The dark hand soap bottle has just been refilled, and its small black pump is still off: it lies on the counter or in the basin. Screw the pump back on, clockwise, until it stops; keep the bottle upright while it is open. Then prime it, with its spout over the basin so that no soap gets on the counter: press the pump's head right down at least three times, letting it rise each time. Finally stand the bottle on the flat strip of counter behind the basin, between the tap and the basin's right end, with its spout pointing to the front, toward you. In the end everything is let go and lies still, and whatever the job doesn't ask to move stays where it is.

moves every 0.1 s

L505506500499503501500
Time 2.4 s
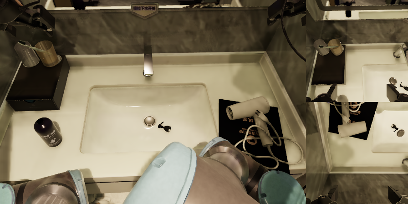C553 R589586380497587550400499496088 L426590370499588547600500502087

L509512500499505503500
L522528500497512506500
L533543500495518509500
L547560500493526512500
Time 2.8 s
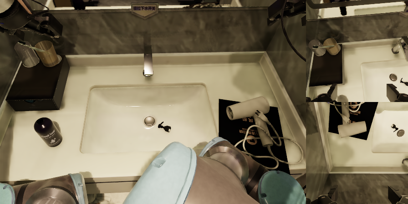C553 R589586380497587550400499496088 L430595370499589546600504493087

L558574500491533514500
L565583500490537515500
L570589499490540516500
L572592499490542516500
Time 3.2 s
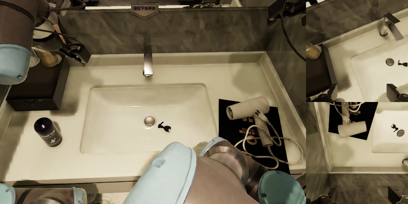C553 R589586380497587550400499496088 L445614370501592538592514464087

L573593498490542515500
L573594499490543514500
L572595500490543513500
L570596504490544512493
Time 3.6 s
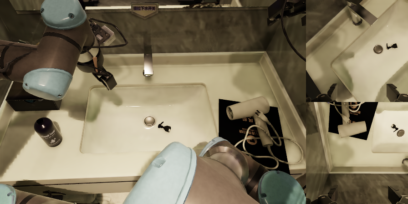C553 R589586380497587550400499496088 L462636370502595530572520433087

L568597507490544511493
L566598511491544510486
L564599514491545509486
L563600516491545508484
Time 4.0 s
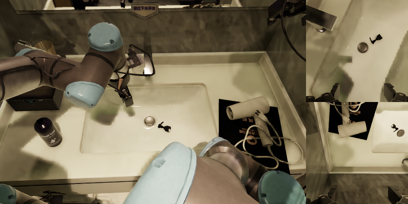C553 R589586380497587550400499496088 L476656372503597522545519413080

L562600518491545507485
L562600519491545506484
L562600520491545505485
L561601520491545504485
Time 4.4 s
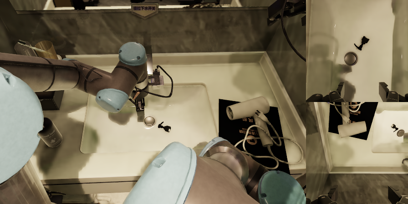C553 R589586380497587550400499496088 L493683377504599512504512401062

L561601520491546503486
L557595519492543502487
L554588517493540501488
L543571513494532500492
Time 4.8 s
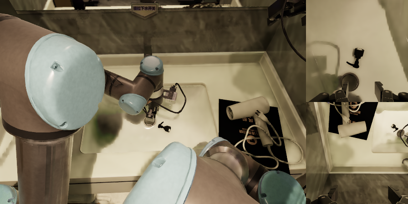C553 R589586380497587550400499496088 L506705382504600504469505405049

L534556510495525499493
L523537507497516499500
L514522504498510499500
L508512503499505500500
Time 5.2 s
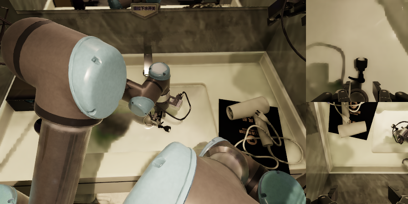C553 R589586380497587550400499496088 L513716384505600500454502411044

L504506501
L502503501
L501502500
hold
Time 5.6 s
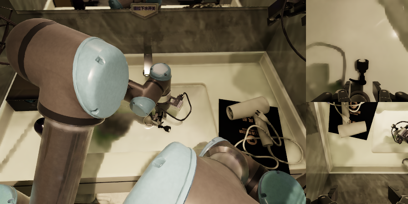C553 R589586380497587550400499496088 L514717384505600500452502412044

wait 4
L503501498
L507503495
L515508490
L523512485
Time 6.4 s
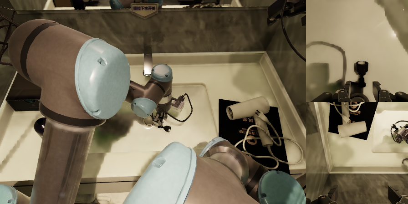C553 R589586380497587550400499496088 L514718383505600499452502412044

L526519483500501500500
L528524482
L522527486
L517529490
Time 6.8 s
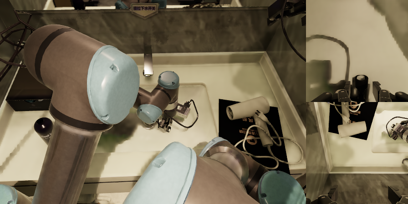C553 R589586380497587550400499496088 L521723379505600499452502413044

L511524494
L506520497
L504513499
L502508499
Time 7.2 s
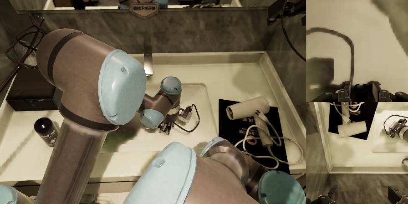C553 R589586380497587550400499496088 L523728378505600499451502413044

L501504500
L501502500
hold
hold
hold
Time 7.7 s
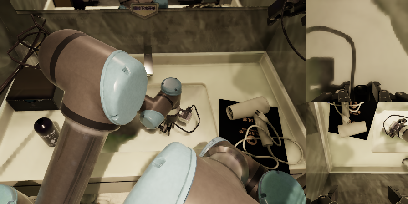C553 R589586380497587550400499496088 L523729378505600499451502413044

R494505499499500502500 L499500501500500499460
R488509498498501504500 L499500501500500499460
R471522495496502510492 L498500501500500499460
R456534493493503515492 L498501500
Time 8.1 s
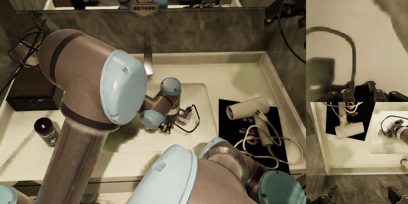C553 R587589379495587548400496497088 L523729378506600500451502413028

R437547490490504521484 L498501499500500500471
R423558488488505526484 L499501499500500500472
R413565486486505529479 L499495499500501500472
R408569484484506531483 L499490499500501500472
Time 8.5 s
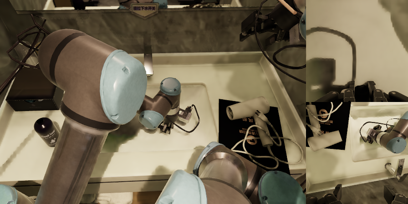C553 R570601377479589541403476501074 L523729378506600500451503413028

R405571483483506531479 L498478499500508498490
R404572483482506531483 L497467499499514496490
R405572483481505531480 L495456499500528490490
R405571484481505530484 L493448498500541486490
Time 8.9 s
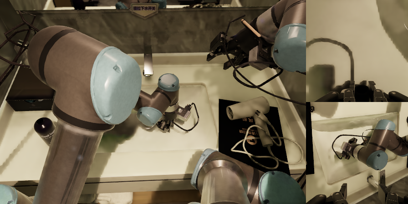C553 R550616374460586532411455510059 L523724378508600499445503417028

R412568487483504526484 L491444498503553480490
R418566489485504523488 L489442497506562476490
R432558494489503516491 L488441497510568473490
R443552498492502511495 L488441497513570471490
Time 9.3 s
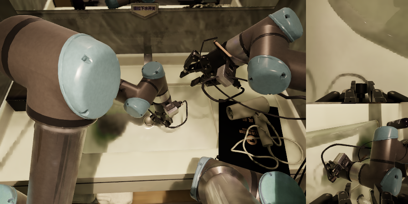C553 R528634371442579522424439521044 L520710377525597493413519455022

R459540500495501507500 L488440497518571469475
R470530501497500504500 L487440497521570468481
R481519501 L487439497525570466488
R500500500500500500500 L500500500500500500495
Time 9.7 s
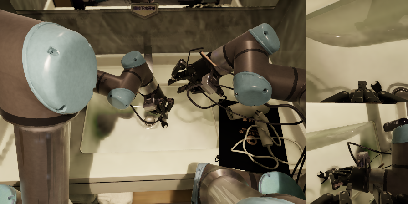C553 R520642372439577519427436523042 L517697377543590487411544509000

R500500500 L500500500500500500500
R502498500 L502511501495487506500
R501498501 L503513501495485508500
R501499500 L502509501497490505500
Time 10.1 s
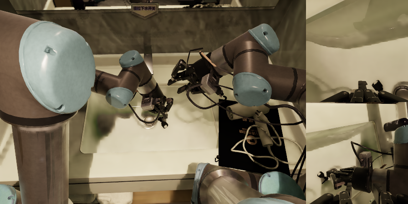C553 R520642371439577519426436523042 L517697377542590487410543507000

R500499501 L502504501498495503500
L501502500499497501500
hold
hold
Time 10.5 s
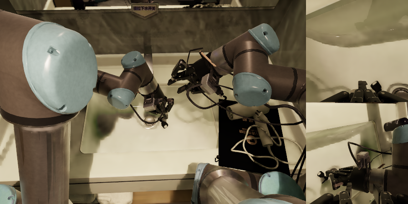C553 R520642372439577520426436523042 L518698377541590488409541503000

hold
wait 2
R506500501 L499504500500497503500
R512500503 L498508501500494506500
R527501507 L496518507499485513514
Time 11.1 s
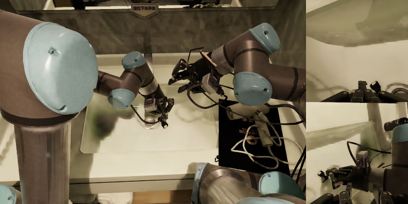C553 R521642372440577520426436523042 L518699377539591488408540501000

R540500510 L494527512499476519511
R551500513 L493537523501465525527
R557500515 L493544531503456530527
R551500514 L493546535506453530527
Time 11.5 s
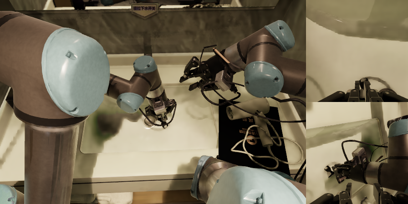C553 R532642375440577520426437523042 L516707381523597496405521477018

R543500511 L494545536508453529528
R530500507 L495536531508461523519
R518500504 L496528525508469517516
R510500502 L498518517506480511506
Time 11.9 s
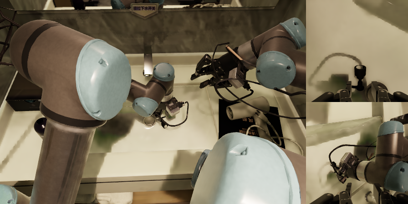C553 R540642377440577520426436523042 L515717389502600506416505447041

R505501501 L499511510504488507500
R503501500 L499506506502494504500
L500503503501497502500
L500501502
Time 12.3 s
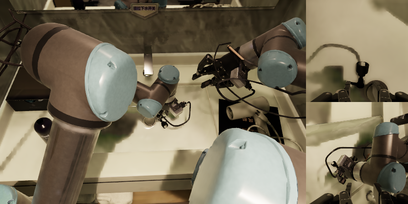C553 R541642377440577520426436523042 L514719390497600509420503440044

hold
hold
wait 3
L501502496499501499500
L503504493498503498500
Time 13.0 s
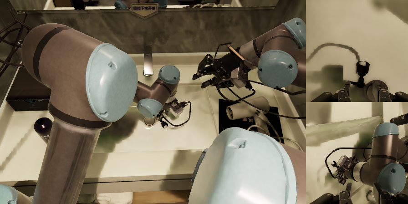C553 R541642377439577520426436523042 L514719391496600509420502440044

L507509486497505496500
L510514480495507495500
L511521479495508494500
L512525478495508494500
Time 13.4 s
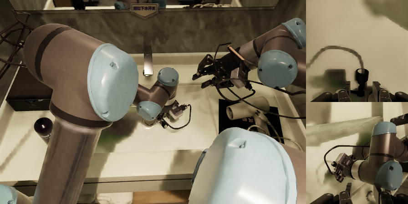C553 R541642377439577520426436523042 L517722387501600506417504444044

L510527483496507496500
L507528489497505497500
L504523493499503498500
L502519496
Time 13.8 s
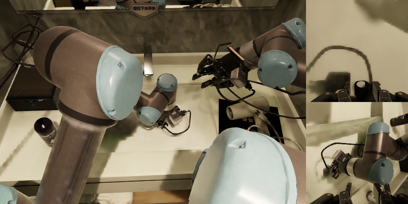C553 R541642377439577520426436523042 L518727384503600503415504448044

L501512498
L501508498
L500504499
L500502499
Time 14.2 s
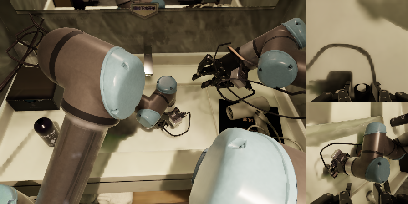C553 R541642377439577520426436523042 L519730384504600503415505448044

hold
hold
hold
L500500499499500500460
L500500499499500500460
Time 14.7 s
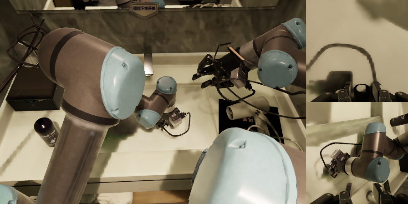C553 R541642377439577520426436523042 L519730383504600503415505448044

L500500500500500500460
hold
R494497498 L500499501500500500471
R488494495 L500500501500500500472
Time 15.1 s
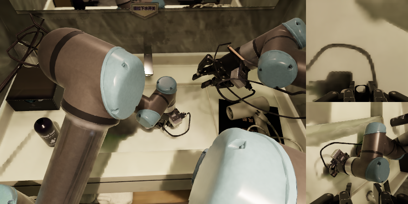C553 R541642377440577520426436523042 L519730383504600503415505448028

R473489488499500501500 L500494501500500500472
R460485482 L500489500500501500472
R450489480 L499475498500508497490
R444493480 L499462496499516494490
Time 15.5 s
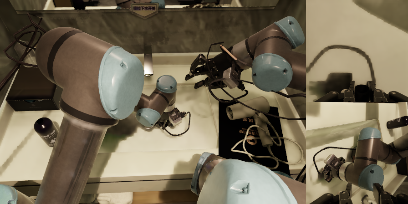C553 R533639374439577519427436523042 L519728383505600502414505450028

R448504486 L498448491499531488490
R454513492 L496438487500544482490
R465516497 L495432483503557476490
R475517500 L494428481506566471490
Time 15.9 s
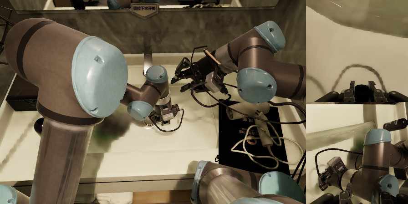C553 R521640371439577519427436523042 L518715381518598498403517480028

R484513501 L494426479511571467490
R491509501 L494425478515573464490
R495505500 L493424478521573461490
R497503500 L492422479526573459490
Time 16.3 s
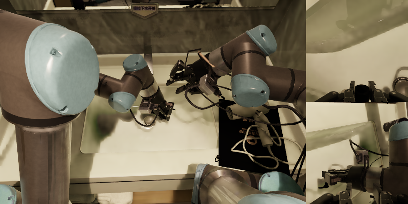C553 R519643372439577519427436523042 L516699376540591489416541535028

R499502500 L491420483532571456490
L489418487537571453490
L487415493543569450490
L485412499548567447490
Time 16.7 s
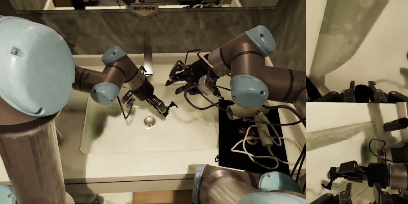C553 R518643372439577519427436523042 L514684373559579482458549576028

L484413503551562446490
L484414506553557446490
L485423507548548451490
L487431508544540456490
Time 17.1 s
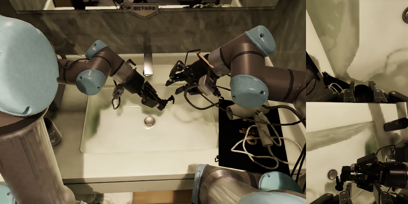C553 R518643372439577519427436523042 L512670372574563476504532595028

L489444508536530464490
L492458507527521473490
L495471506519513482490
L497483504511507490490
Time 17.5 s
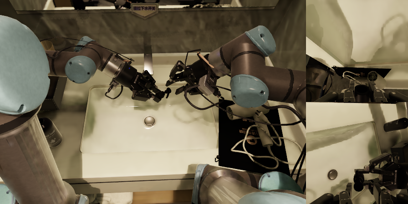C553 R518643372439577519427436523042 L510660374582550474528505596028

L499491502506503495490
L500495501503501497490
L500497501
hold
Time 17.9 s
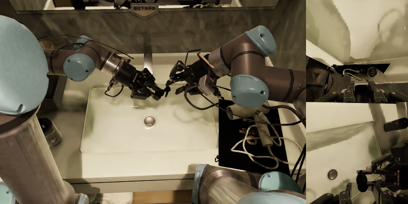C553 R518643372439577519427436523042 L510658375584548474530500596028

hold
hold
hold
hold
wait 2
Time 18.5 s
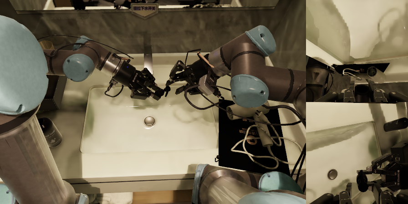C553 R518643372439577519427436523042 L510658375584548474529500596028

hold
R497503501
R495505502
R489512504
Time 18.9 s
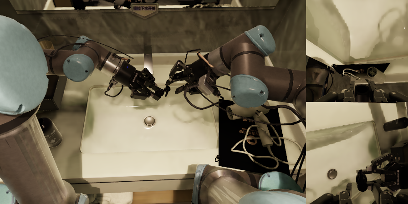C553 R518643372439577519427436523042 L510658375584548474529500596028

R484519506
R479526507
R476531508
R476531507
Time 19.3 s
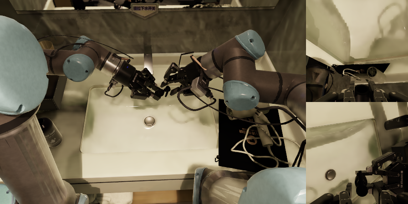C553 R513648374439577519427436523042 L510658375584548474529500596028

R478529506
R482524505
R486519503
R491512501500500500460
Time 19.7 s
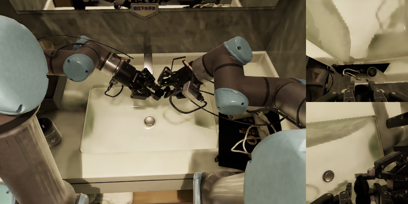C553 R509654376439577519427436523042 L510658375584548474529500596028

R496507500500500500460
R498504499500500500460
R500502499
R500502499500500500466
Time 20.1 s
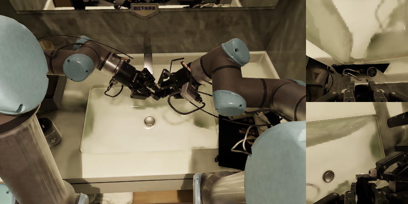C553 R508655376439577520427436523028 L510658375584548474529500596028

R499500499500499501473
R499500499500499501473
R499500499500499501473
hold
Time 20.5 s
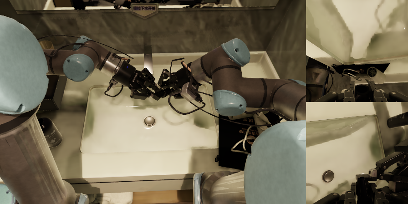C553 R508655376439577520427436523028 L510658375584548474529500596028

hold
hold
L500500499500500500540
L500500499500500500540
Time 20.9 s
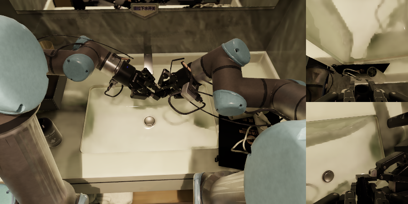C553 R508655376439577519427436522028 L510658375584548474529500596028

L500500499500500500540
L500500499500500500540
L495497500500501500540
L490495502500501501536
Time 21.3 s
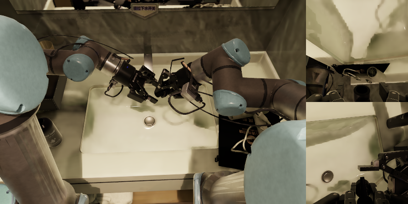C553 R508655376438576519427435522028 L509658374584548474529500596067

L473491501503505503521
L457488502507509506519
L435488497513518510512
L416489493517526514500
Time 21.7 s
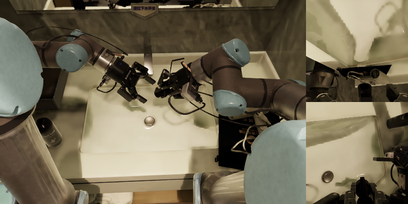C553 R508655376438576519427435522028 L503656375581552472534498594087

L401491487520536517500
L390492482521543518500
L384493479519549517500
L380493477516553517500
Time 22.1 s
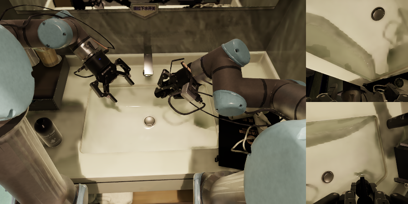C553 R508655376438576519427435522028 L476655371559569458565490575087

L379493477511556514500
L378493477507558513500
L377492477502559510500
L377492478497559508500
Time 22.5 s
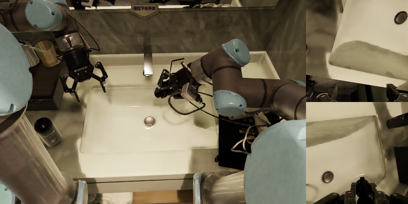C553 R508655376438576519427435522028 L447654365526578444593495536087

L385493480492555506500
L393493481489551505500
L414494485489541503500
L433495489490531502500
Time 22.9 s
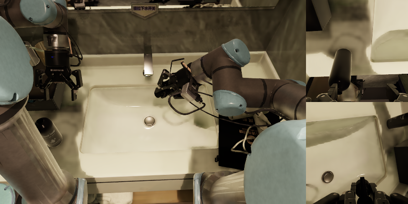C553 R508655376438576519427435522028 L422652360496574433600500495087

L456496493493520501500
L473498496495512501500
L485499498497506501500
L493500499498503500500
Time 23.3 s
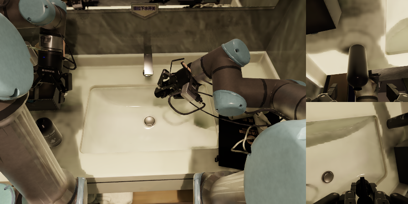C553 R508655376438576519427435522028 L414652359487571431598500482087

L496500500
L498500501
hold
hold
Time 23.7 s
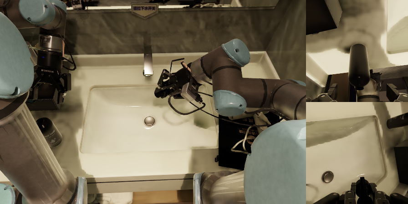C553 R508655376438576519427435522028 L413652359486570430598500481087

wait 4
L500504497
L499508494
L497519487
L495529481
L493538475
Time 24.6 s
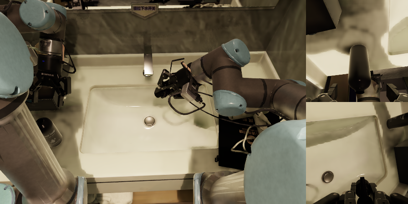C553 R508655376438576519427435522028 L412655357487570430598500481087

L492545470
L492546469
L492545469
L494539472
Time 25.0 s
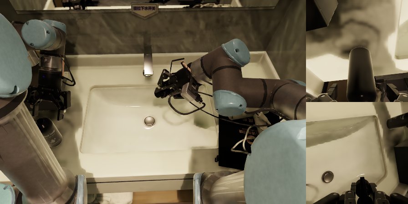C553 R508655376438576519427435522028 L410666350487570430598500481087

L495534475
L496525480
L497519485
L498512490
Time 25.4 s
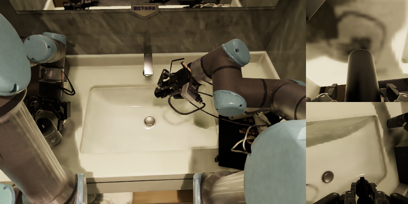C553 R508655376438576519427435522028 L409673345487570430598500481087

L498507494
L499504497
L499502498
hold
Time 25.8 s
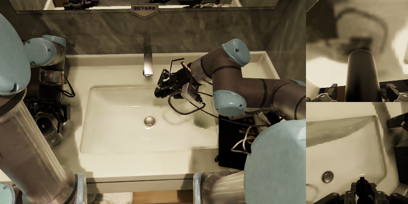C553 R508655376438576519427435522028 L409674344487571430598500481087

hold
hold
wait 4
L501499501501500501460
L502498502501500501460
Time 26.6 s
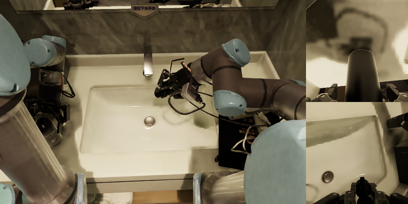C553 R508655376438576519427435522028 L409674344486571431598500481087

L502498502501500501460
L502499501
L501499501500500500460
L501500501500500500460
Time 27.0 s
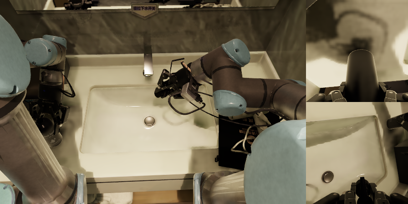C553 R508655376438576519427435522028 L409674344486571431598501481059

L500496501500500500460
L500492501500500499460
L504485501500498499490
L507478502501496500490
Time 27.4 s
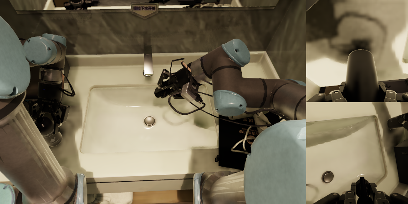C553 R508655376438576519427435522028 L410673344486571431598501481059

L519476506500487500490
L530476509500479500490
L547483513499467500490
L560490517499457499490
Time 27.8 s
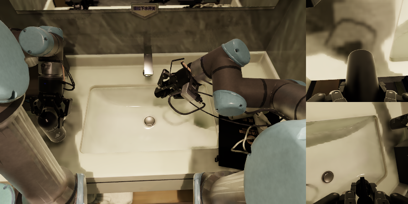C553 R508655376438576519427435522028 L416667346497571430600501497059

R500501500502497497490 L571496521499448499490
R499501500504494495490 L577500523499443499490
R498501499509486490490 L580502525499440500490
R497502499513478486490 L582503527499438500490
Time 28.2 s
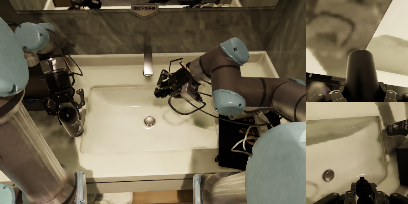C553 R508655376440578519424438517028 L434667351528571436591500541059

R497502499517468480490 L582504527499438500490
R496502499521459476490 L582504527500439499490
R496502499522453474490 L582508527500443499490
R495502499522449473490 L581511527500446499490
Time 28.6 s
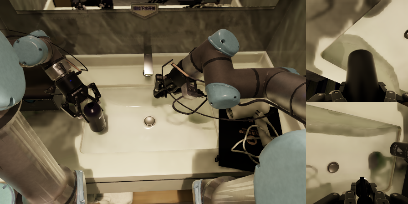C553 R507656375450585515414453482028 L454669358556572458560500580059

R495502499521446473490 L581519527500452499490
R495502499519444473490 L581525526499457499490
R495502499517443474490 L581532525499462498490
R495502499515442474490 L581537524499465498490
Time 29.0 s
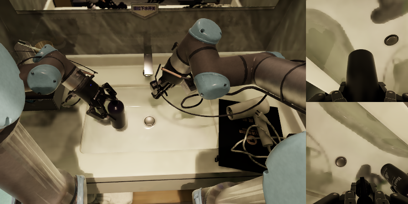C553 R506656375465593510424478439028 L473675365567572482526500597059

R495502499512441475490 L580539522500468498490
R495502498510440475490 L579539521500471498490
R495502498507439476490 L576535519500476499490
R495502498505438477490 L573531518500480499490
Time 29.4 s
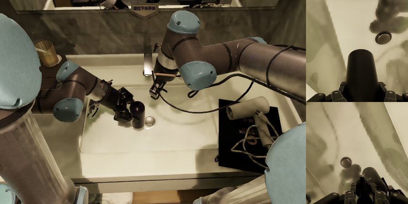C553 R505657375481598506461498408028 L492684371570572499502500600059

R496502499502442479490 L564525515500486499490
R496502499500446481490 L557520513500491499490
R497501499499456485490 L543514511500495499490
R497501499498466488490 L533510509
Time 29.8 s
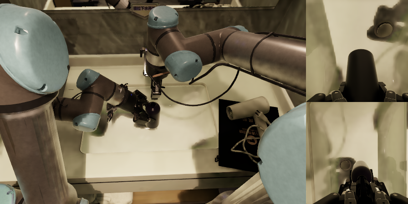C553 R504657374495600501505502400028 L505689374570571505492500600059

R498501500498477492490 L521506506
R499501500499486496490 L513504504
R499501500499493498490 L507502502
R500500500500497499490 L503501501
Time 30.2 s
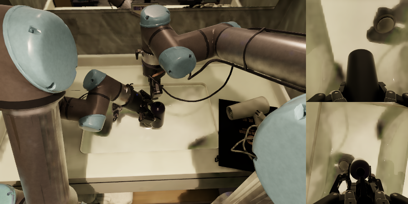C553 R504657374500600500519500402028 L509690375570571506492500600059

hold
hold
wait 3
R502504501
R504507501
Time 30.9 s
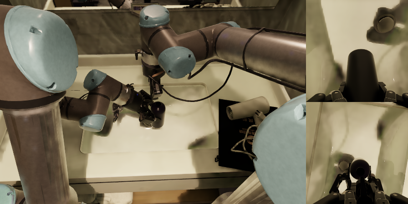C553 R504657374501600500520500402028 L510690375570571506492500600059

R508514503500500501490
R512522504
R513527504499500502490
R513531504
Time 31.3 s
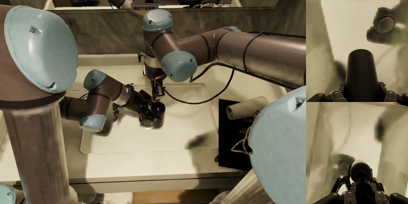C553 R505661375500600500520500402028 L510690375570571506492500600059

R510530502
R507528501
R504522501
R502517500
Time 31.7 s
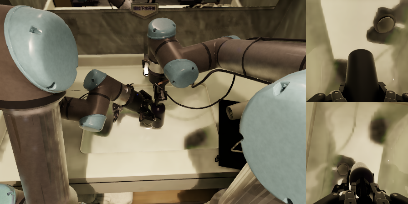C553 R508668376499600499520500402028 L510690375570571506492500600059

R501511500
R501507500
R500504500
hold
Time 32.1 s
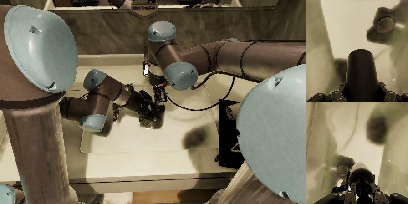C553 R508670376499600499520500402028 L510690375570571506492500600059

hold
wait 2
R500499500500503500490
R501499500500505500490
R501499500500507500490
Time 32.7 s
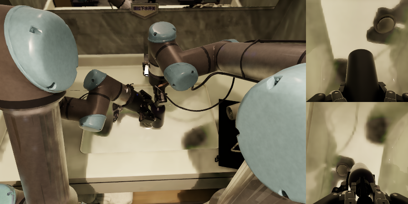C553 R508671376499600499519500402028 L510690375570571506492500600059

R500500500500509500490
R500500500500513500490
R500500500500516500490
R500500500500520500490
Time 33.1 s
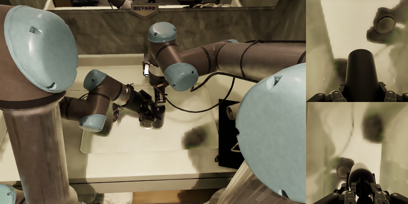C553 R508671376499600499509500400028 L510690375570571506492500600059

R500500500500524500490
R500501500500528500490
R500501500499532500490
R500502500499534500490
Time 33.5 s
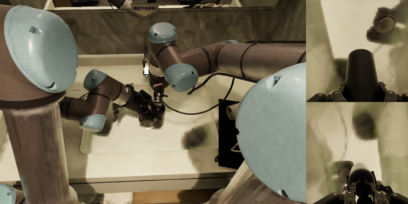C553 R508671376498600500487499401028 L510690375570571506492500600059

R500502500499536500490
R500502500499537500490
R500502500499537500490
R500502500499538500490
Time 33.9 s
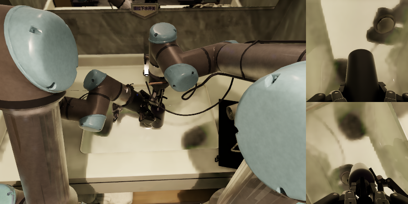C553 R508671376498600500458499409028 L509690375570571506492500600059

R500502499499538500490
R501501499499538499490
R501501499499538499490
R501500499499538499490
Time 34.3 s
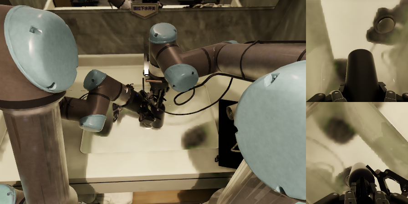C553 R508672376498600500432498427028 L509690375570571506492500600059

R500500499499537499490
R500499499499537500490
R500499499499537500490
R500500499499537500490
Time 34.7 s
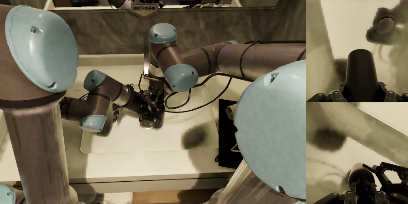C553 R508672376498600500413498452028 L509691375570571506492500600059

R500500499499538500490
R500500499499538500490
R499500499499538500490
R499500499499538500490
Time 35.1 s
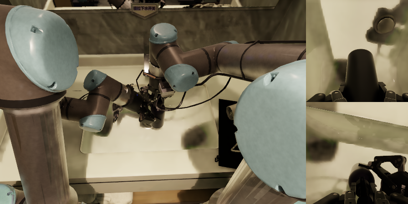C553 R508672376498600500403498477028 L509691375570571506492500600059

R500500500500500500490
R500500500500500500490
R500500500500493500490
R500500500500495500490
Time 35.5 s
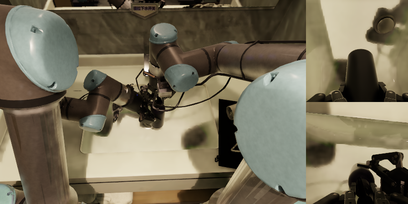C553 R508672376498600500401498486028 L509691375570571506492500600059

L501498500
R500500500500512500490 L501498500
R500500500499526500490 L501498500
R500500500499525500490
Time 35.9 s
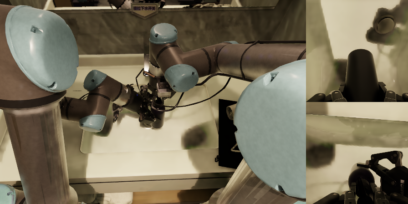C553 R508672376498600500401498490028 L509691375570571506492500600059

R500500500499521500490 L501498500
R500500499499513500490
R500500499500507500490
R500500499500503500490
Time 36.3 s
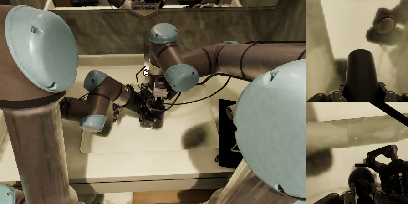C553 R508672376498600500400498507028 L509691375570571506492500600059

R500499499
hold
R500497499500500500514
R500496499499499500512
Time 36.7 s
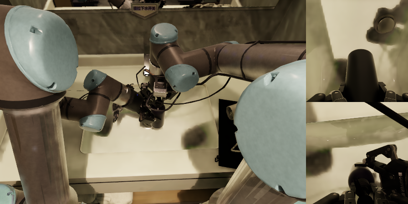C553 R508672376498600500400498508028 L510690375570571506492500600059

R500486498500494500512
R500476498500489500512
R500463498500483500512
R501451499501478500500 L498502500
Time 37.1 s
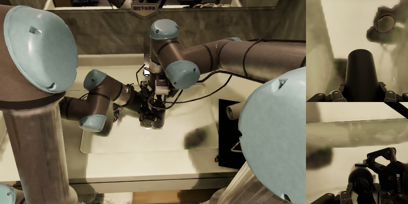C553 R508668376498600499400498500040 L510690375571571506492500600059

R501453499501479500500 L498502500
R501457499501481500500 L498502500
R500469499500487500500 L499502500
R500480500500492500500
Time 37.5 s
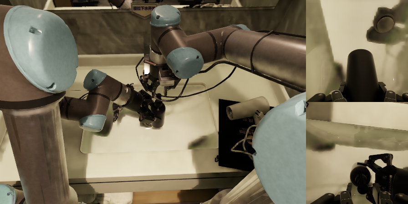C553 R508659376498600500401498485040 L510690375570571506492500600059

R500488500500496500500
R500493500
R500495500
R500496500
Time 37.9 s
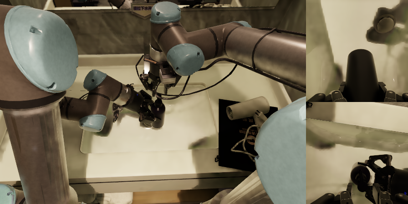C553 R509656376498600499402498482040 L510690375570571506492500600059

R500497500
R500498500
hold
hold
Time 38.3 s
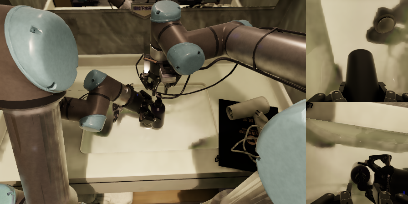C553 R509655376498600500402498482040 L510690375570571506492500600059

hold
hold
R500502500500500500460
R499502500500500500460
R499503500500500500460
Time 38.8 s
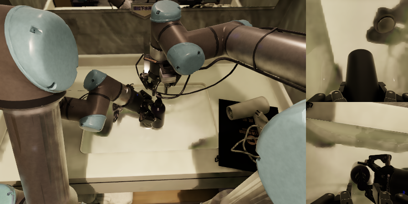C553 R508655376498600500402498482035 L510690375570571506492500600059

R499504500
R500511500500500500469
R499518499500500500484
R499522499
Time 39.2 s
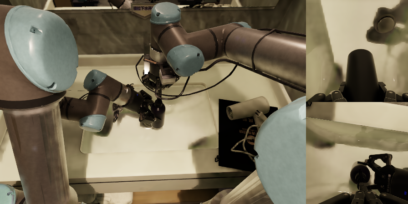C553 R508657376498600500402498482000 L510690375570571506492500600059

R499525499
R499519499
R500514499
R500509499
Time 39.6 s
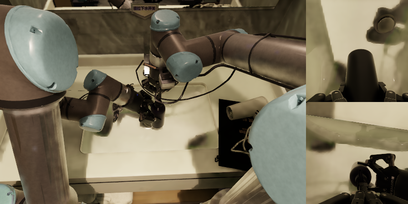C553 R508662376497600500402498482000 L510690375570571506492500600059

R500505499
R500503499
R500503499
R500503498
R500502498
R501492498
R501481498
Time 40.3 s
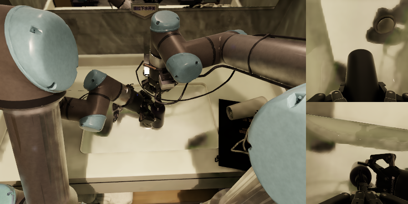C553 R508662376497600500402497482000 L509690375570571506492500600059

R501476498
R501473500
R500480500
R500488500
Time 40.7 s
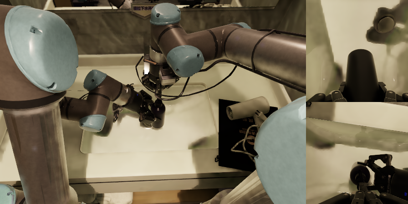C553 R508657376498600500402498482000 L510690375570571506492500600059

R500502500
R500514500
R500521500
R500526499
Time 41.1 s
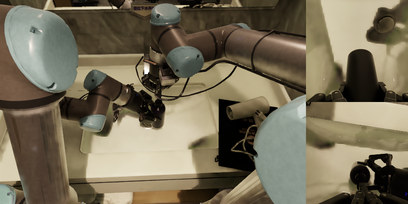C553 R508658376497600500402498482000 L510690375570571506492500600059

R500521499
R500515499
R500509499
R500505499
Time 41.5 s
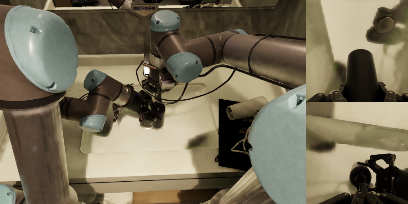C553 R508662376497600500402498482000 L510690375570571506492500600059

R500503499
R500503499
R500503499
R500502499
R501492499
R501481499
R501477499
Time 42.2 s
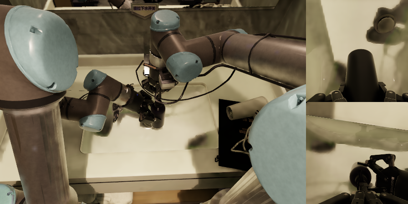C553 R508661376498600500402498482000 L510690375570571506492500600059

R501473499
R501481500
R501488500
R500502500
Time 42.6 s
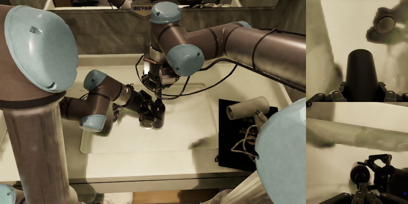C553 R508656376498600500402498482000 L510690375570571506492500600059

R500514500
R500521500
R500526499
R500521499
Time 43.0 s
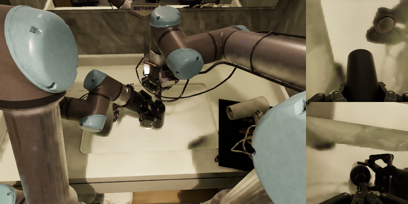C553 R508660376497600500402497482000 L510690375570571506492500600059

R500515499
R500509499
R500505499
R500503499
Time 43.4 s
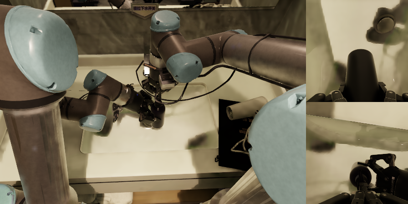C553 R508662376497600500402497482000 L510690375570571506492500600059

R500503499
R500503499
R500503499
R501498499499500499514
R501493499499500499509
R501486499499498499536
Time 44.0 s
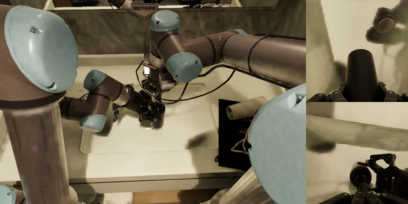C553 R508662376498600500402498482003 L510690375570571506492500600059

R501479499500496499536
R500480499500492500537
R500484499500489500532
R500493499500487500526
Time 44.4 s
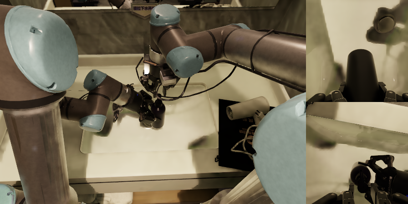C553 R508658376498600500403498477036 L510690375570571506492500600059

R500501500500486500511
R499515500501489500500
R499527500501491500500
R499539499500495500500
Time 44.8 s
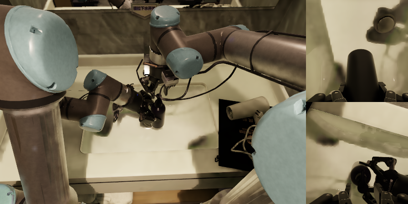C553 R508660376498600500405498468044 L510690375570571506492500600059

R499546499500497500500
R499542499
R499536498
R499523498500499500460
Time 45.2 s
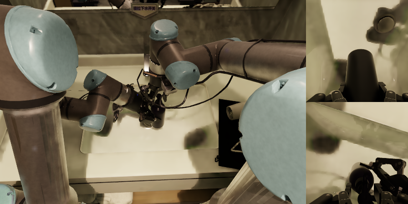C553 R508669376498600500406498466044 L510690375570571506492500600059

R500512498500499500460
R500505499500499500460
R500502499
R500501499499500500465
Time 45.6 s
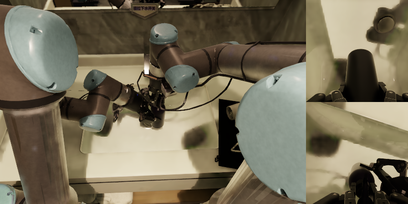C553 R508672376498600500406498466028 L510690375570571506492500600059

R500501499499500500472
R500501499499500500473
R500501499499500500473 L500500500500500500528
L499500500500500500528
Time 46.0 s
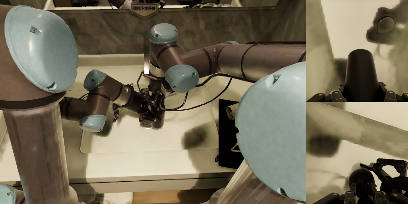C553 R508672376498600500406498466028 L510690375570571506492500600059

L499500500500500500528
L499499500500500500528
R505498501 L496498500500500500523
R510496502 L493496499500500500507
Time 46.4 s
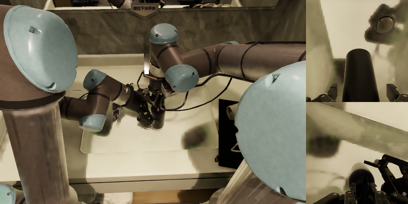C553 R508672376498600499406498466028 L509690375570571506492500600087

R520486510501502500490 L483492498
R529477518501503500490 L475487497
R536462534501507499490 L464482496
R541450548501510499490 L456478495
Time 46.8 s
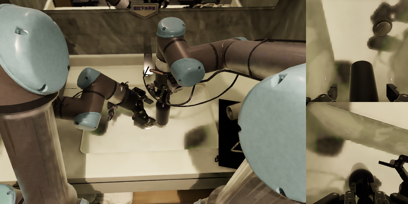C553 R514667379498600499405498468028 L504687375570571506492500600087

R542443564501513499490 L453477495
R541440576501515499490 L454477495
R538448588501516499490 L462481495
R535458596500517498490 L470485496
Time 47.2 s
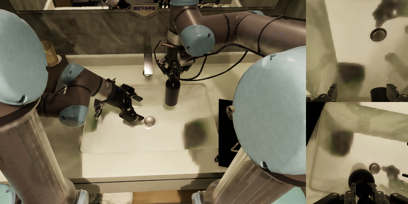C553 R523656394499600500403499478028 L494682374570571506492500600087

R530474601500517498490 L480490497
R527487603500517498490 L488494498
R521500591501514499490 L494497498
R517509579501512499490 L497499499
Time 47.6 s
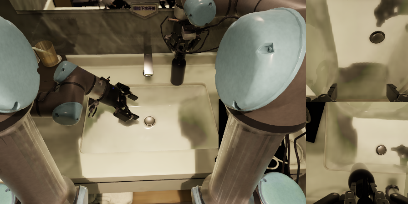C553 R529650418500600500400500491028 L489680374570571506492500600087

R512515557501508499490
R508518539500505499490
R505516523
R502512513
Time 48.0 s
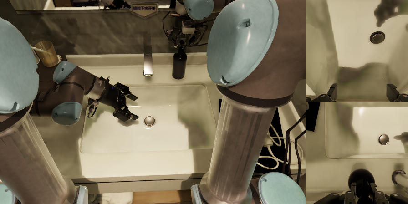C553 R532654431501600500400501498028 L489679374570571506492500600087

R501508507
R501504504
R501502503
R501501502
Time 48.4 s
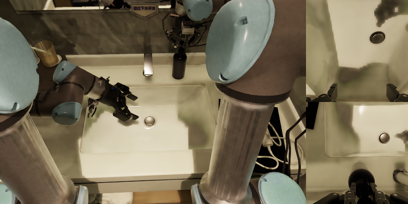C553 R532655432501600500400501498028 L489679374570571506492500600087

R500501501
R500501501501500500521
R500501500500500500521
R500501500500500500521
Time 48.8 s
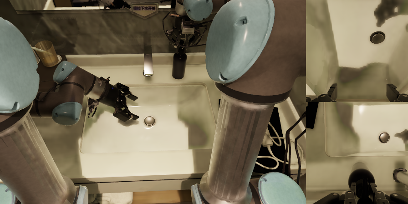C553 R532655432501600501400501498028 L489680374570571506492500600087

R500501500500500500521
R500494500500500500520
R500486500500500500505
R500468499
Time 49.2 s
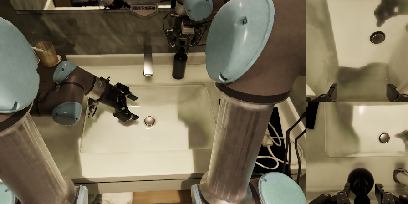C553 R532654432501600500400501498049 L489680374570571506492500600087

R500450499
R501437491
R501429483
R501437477
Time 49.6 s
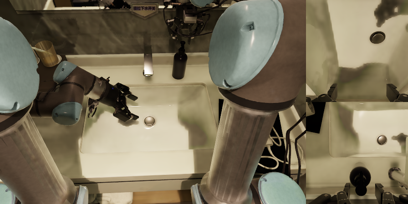C553 R532642430501600500400501498048 L489680374570571506492500600087

R501447475
R501463480
R500477486
R500486492
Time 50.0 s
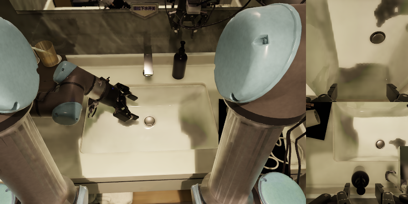C553 R533632425501600500400501498048 L489680374570571506492500600087

R500492496
R499495498
R499496499
R499497500
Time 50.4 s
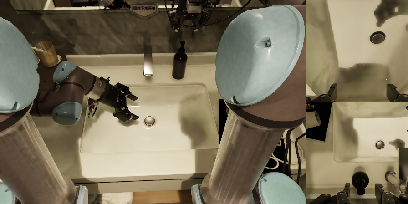C553 R533631425501600500400501498048 L489680374570571506492500600087

hold
hold
hold
hold
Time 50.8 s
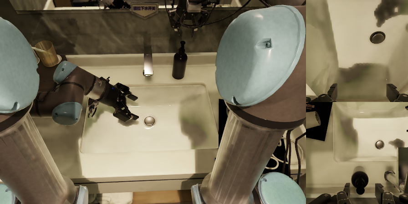C553 R533630425501600501400501498048 L489680374570571506492500600087

hold
hold
hold
hold
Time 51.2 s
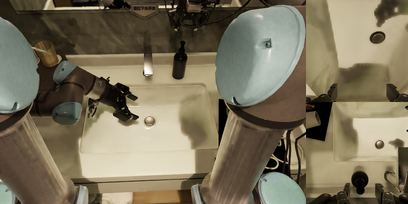C553 R533630425501600501400501498048 L489680374570571506492500600087

hold
hold
hold
hold
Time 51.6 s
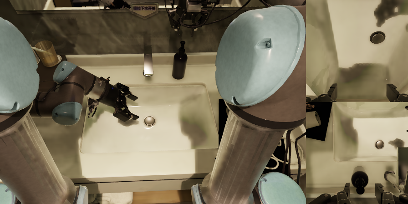C553 R533630425501600501400501498048 L489680374570571506492500600087

hold
hold
hold
hold
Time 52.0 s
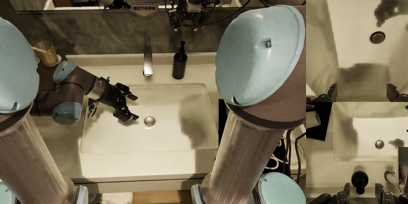C553 R533630425501600501400501498048 L489680374570571506492500600087

done
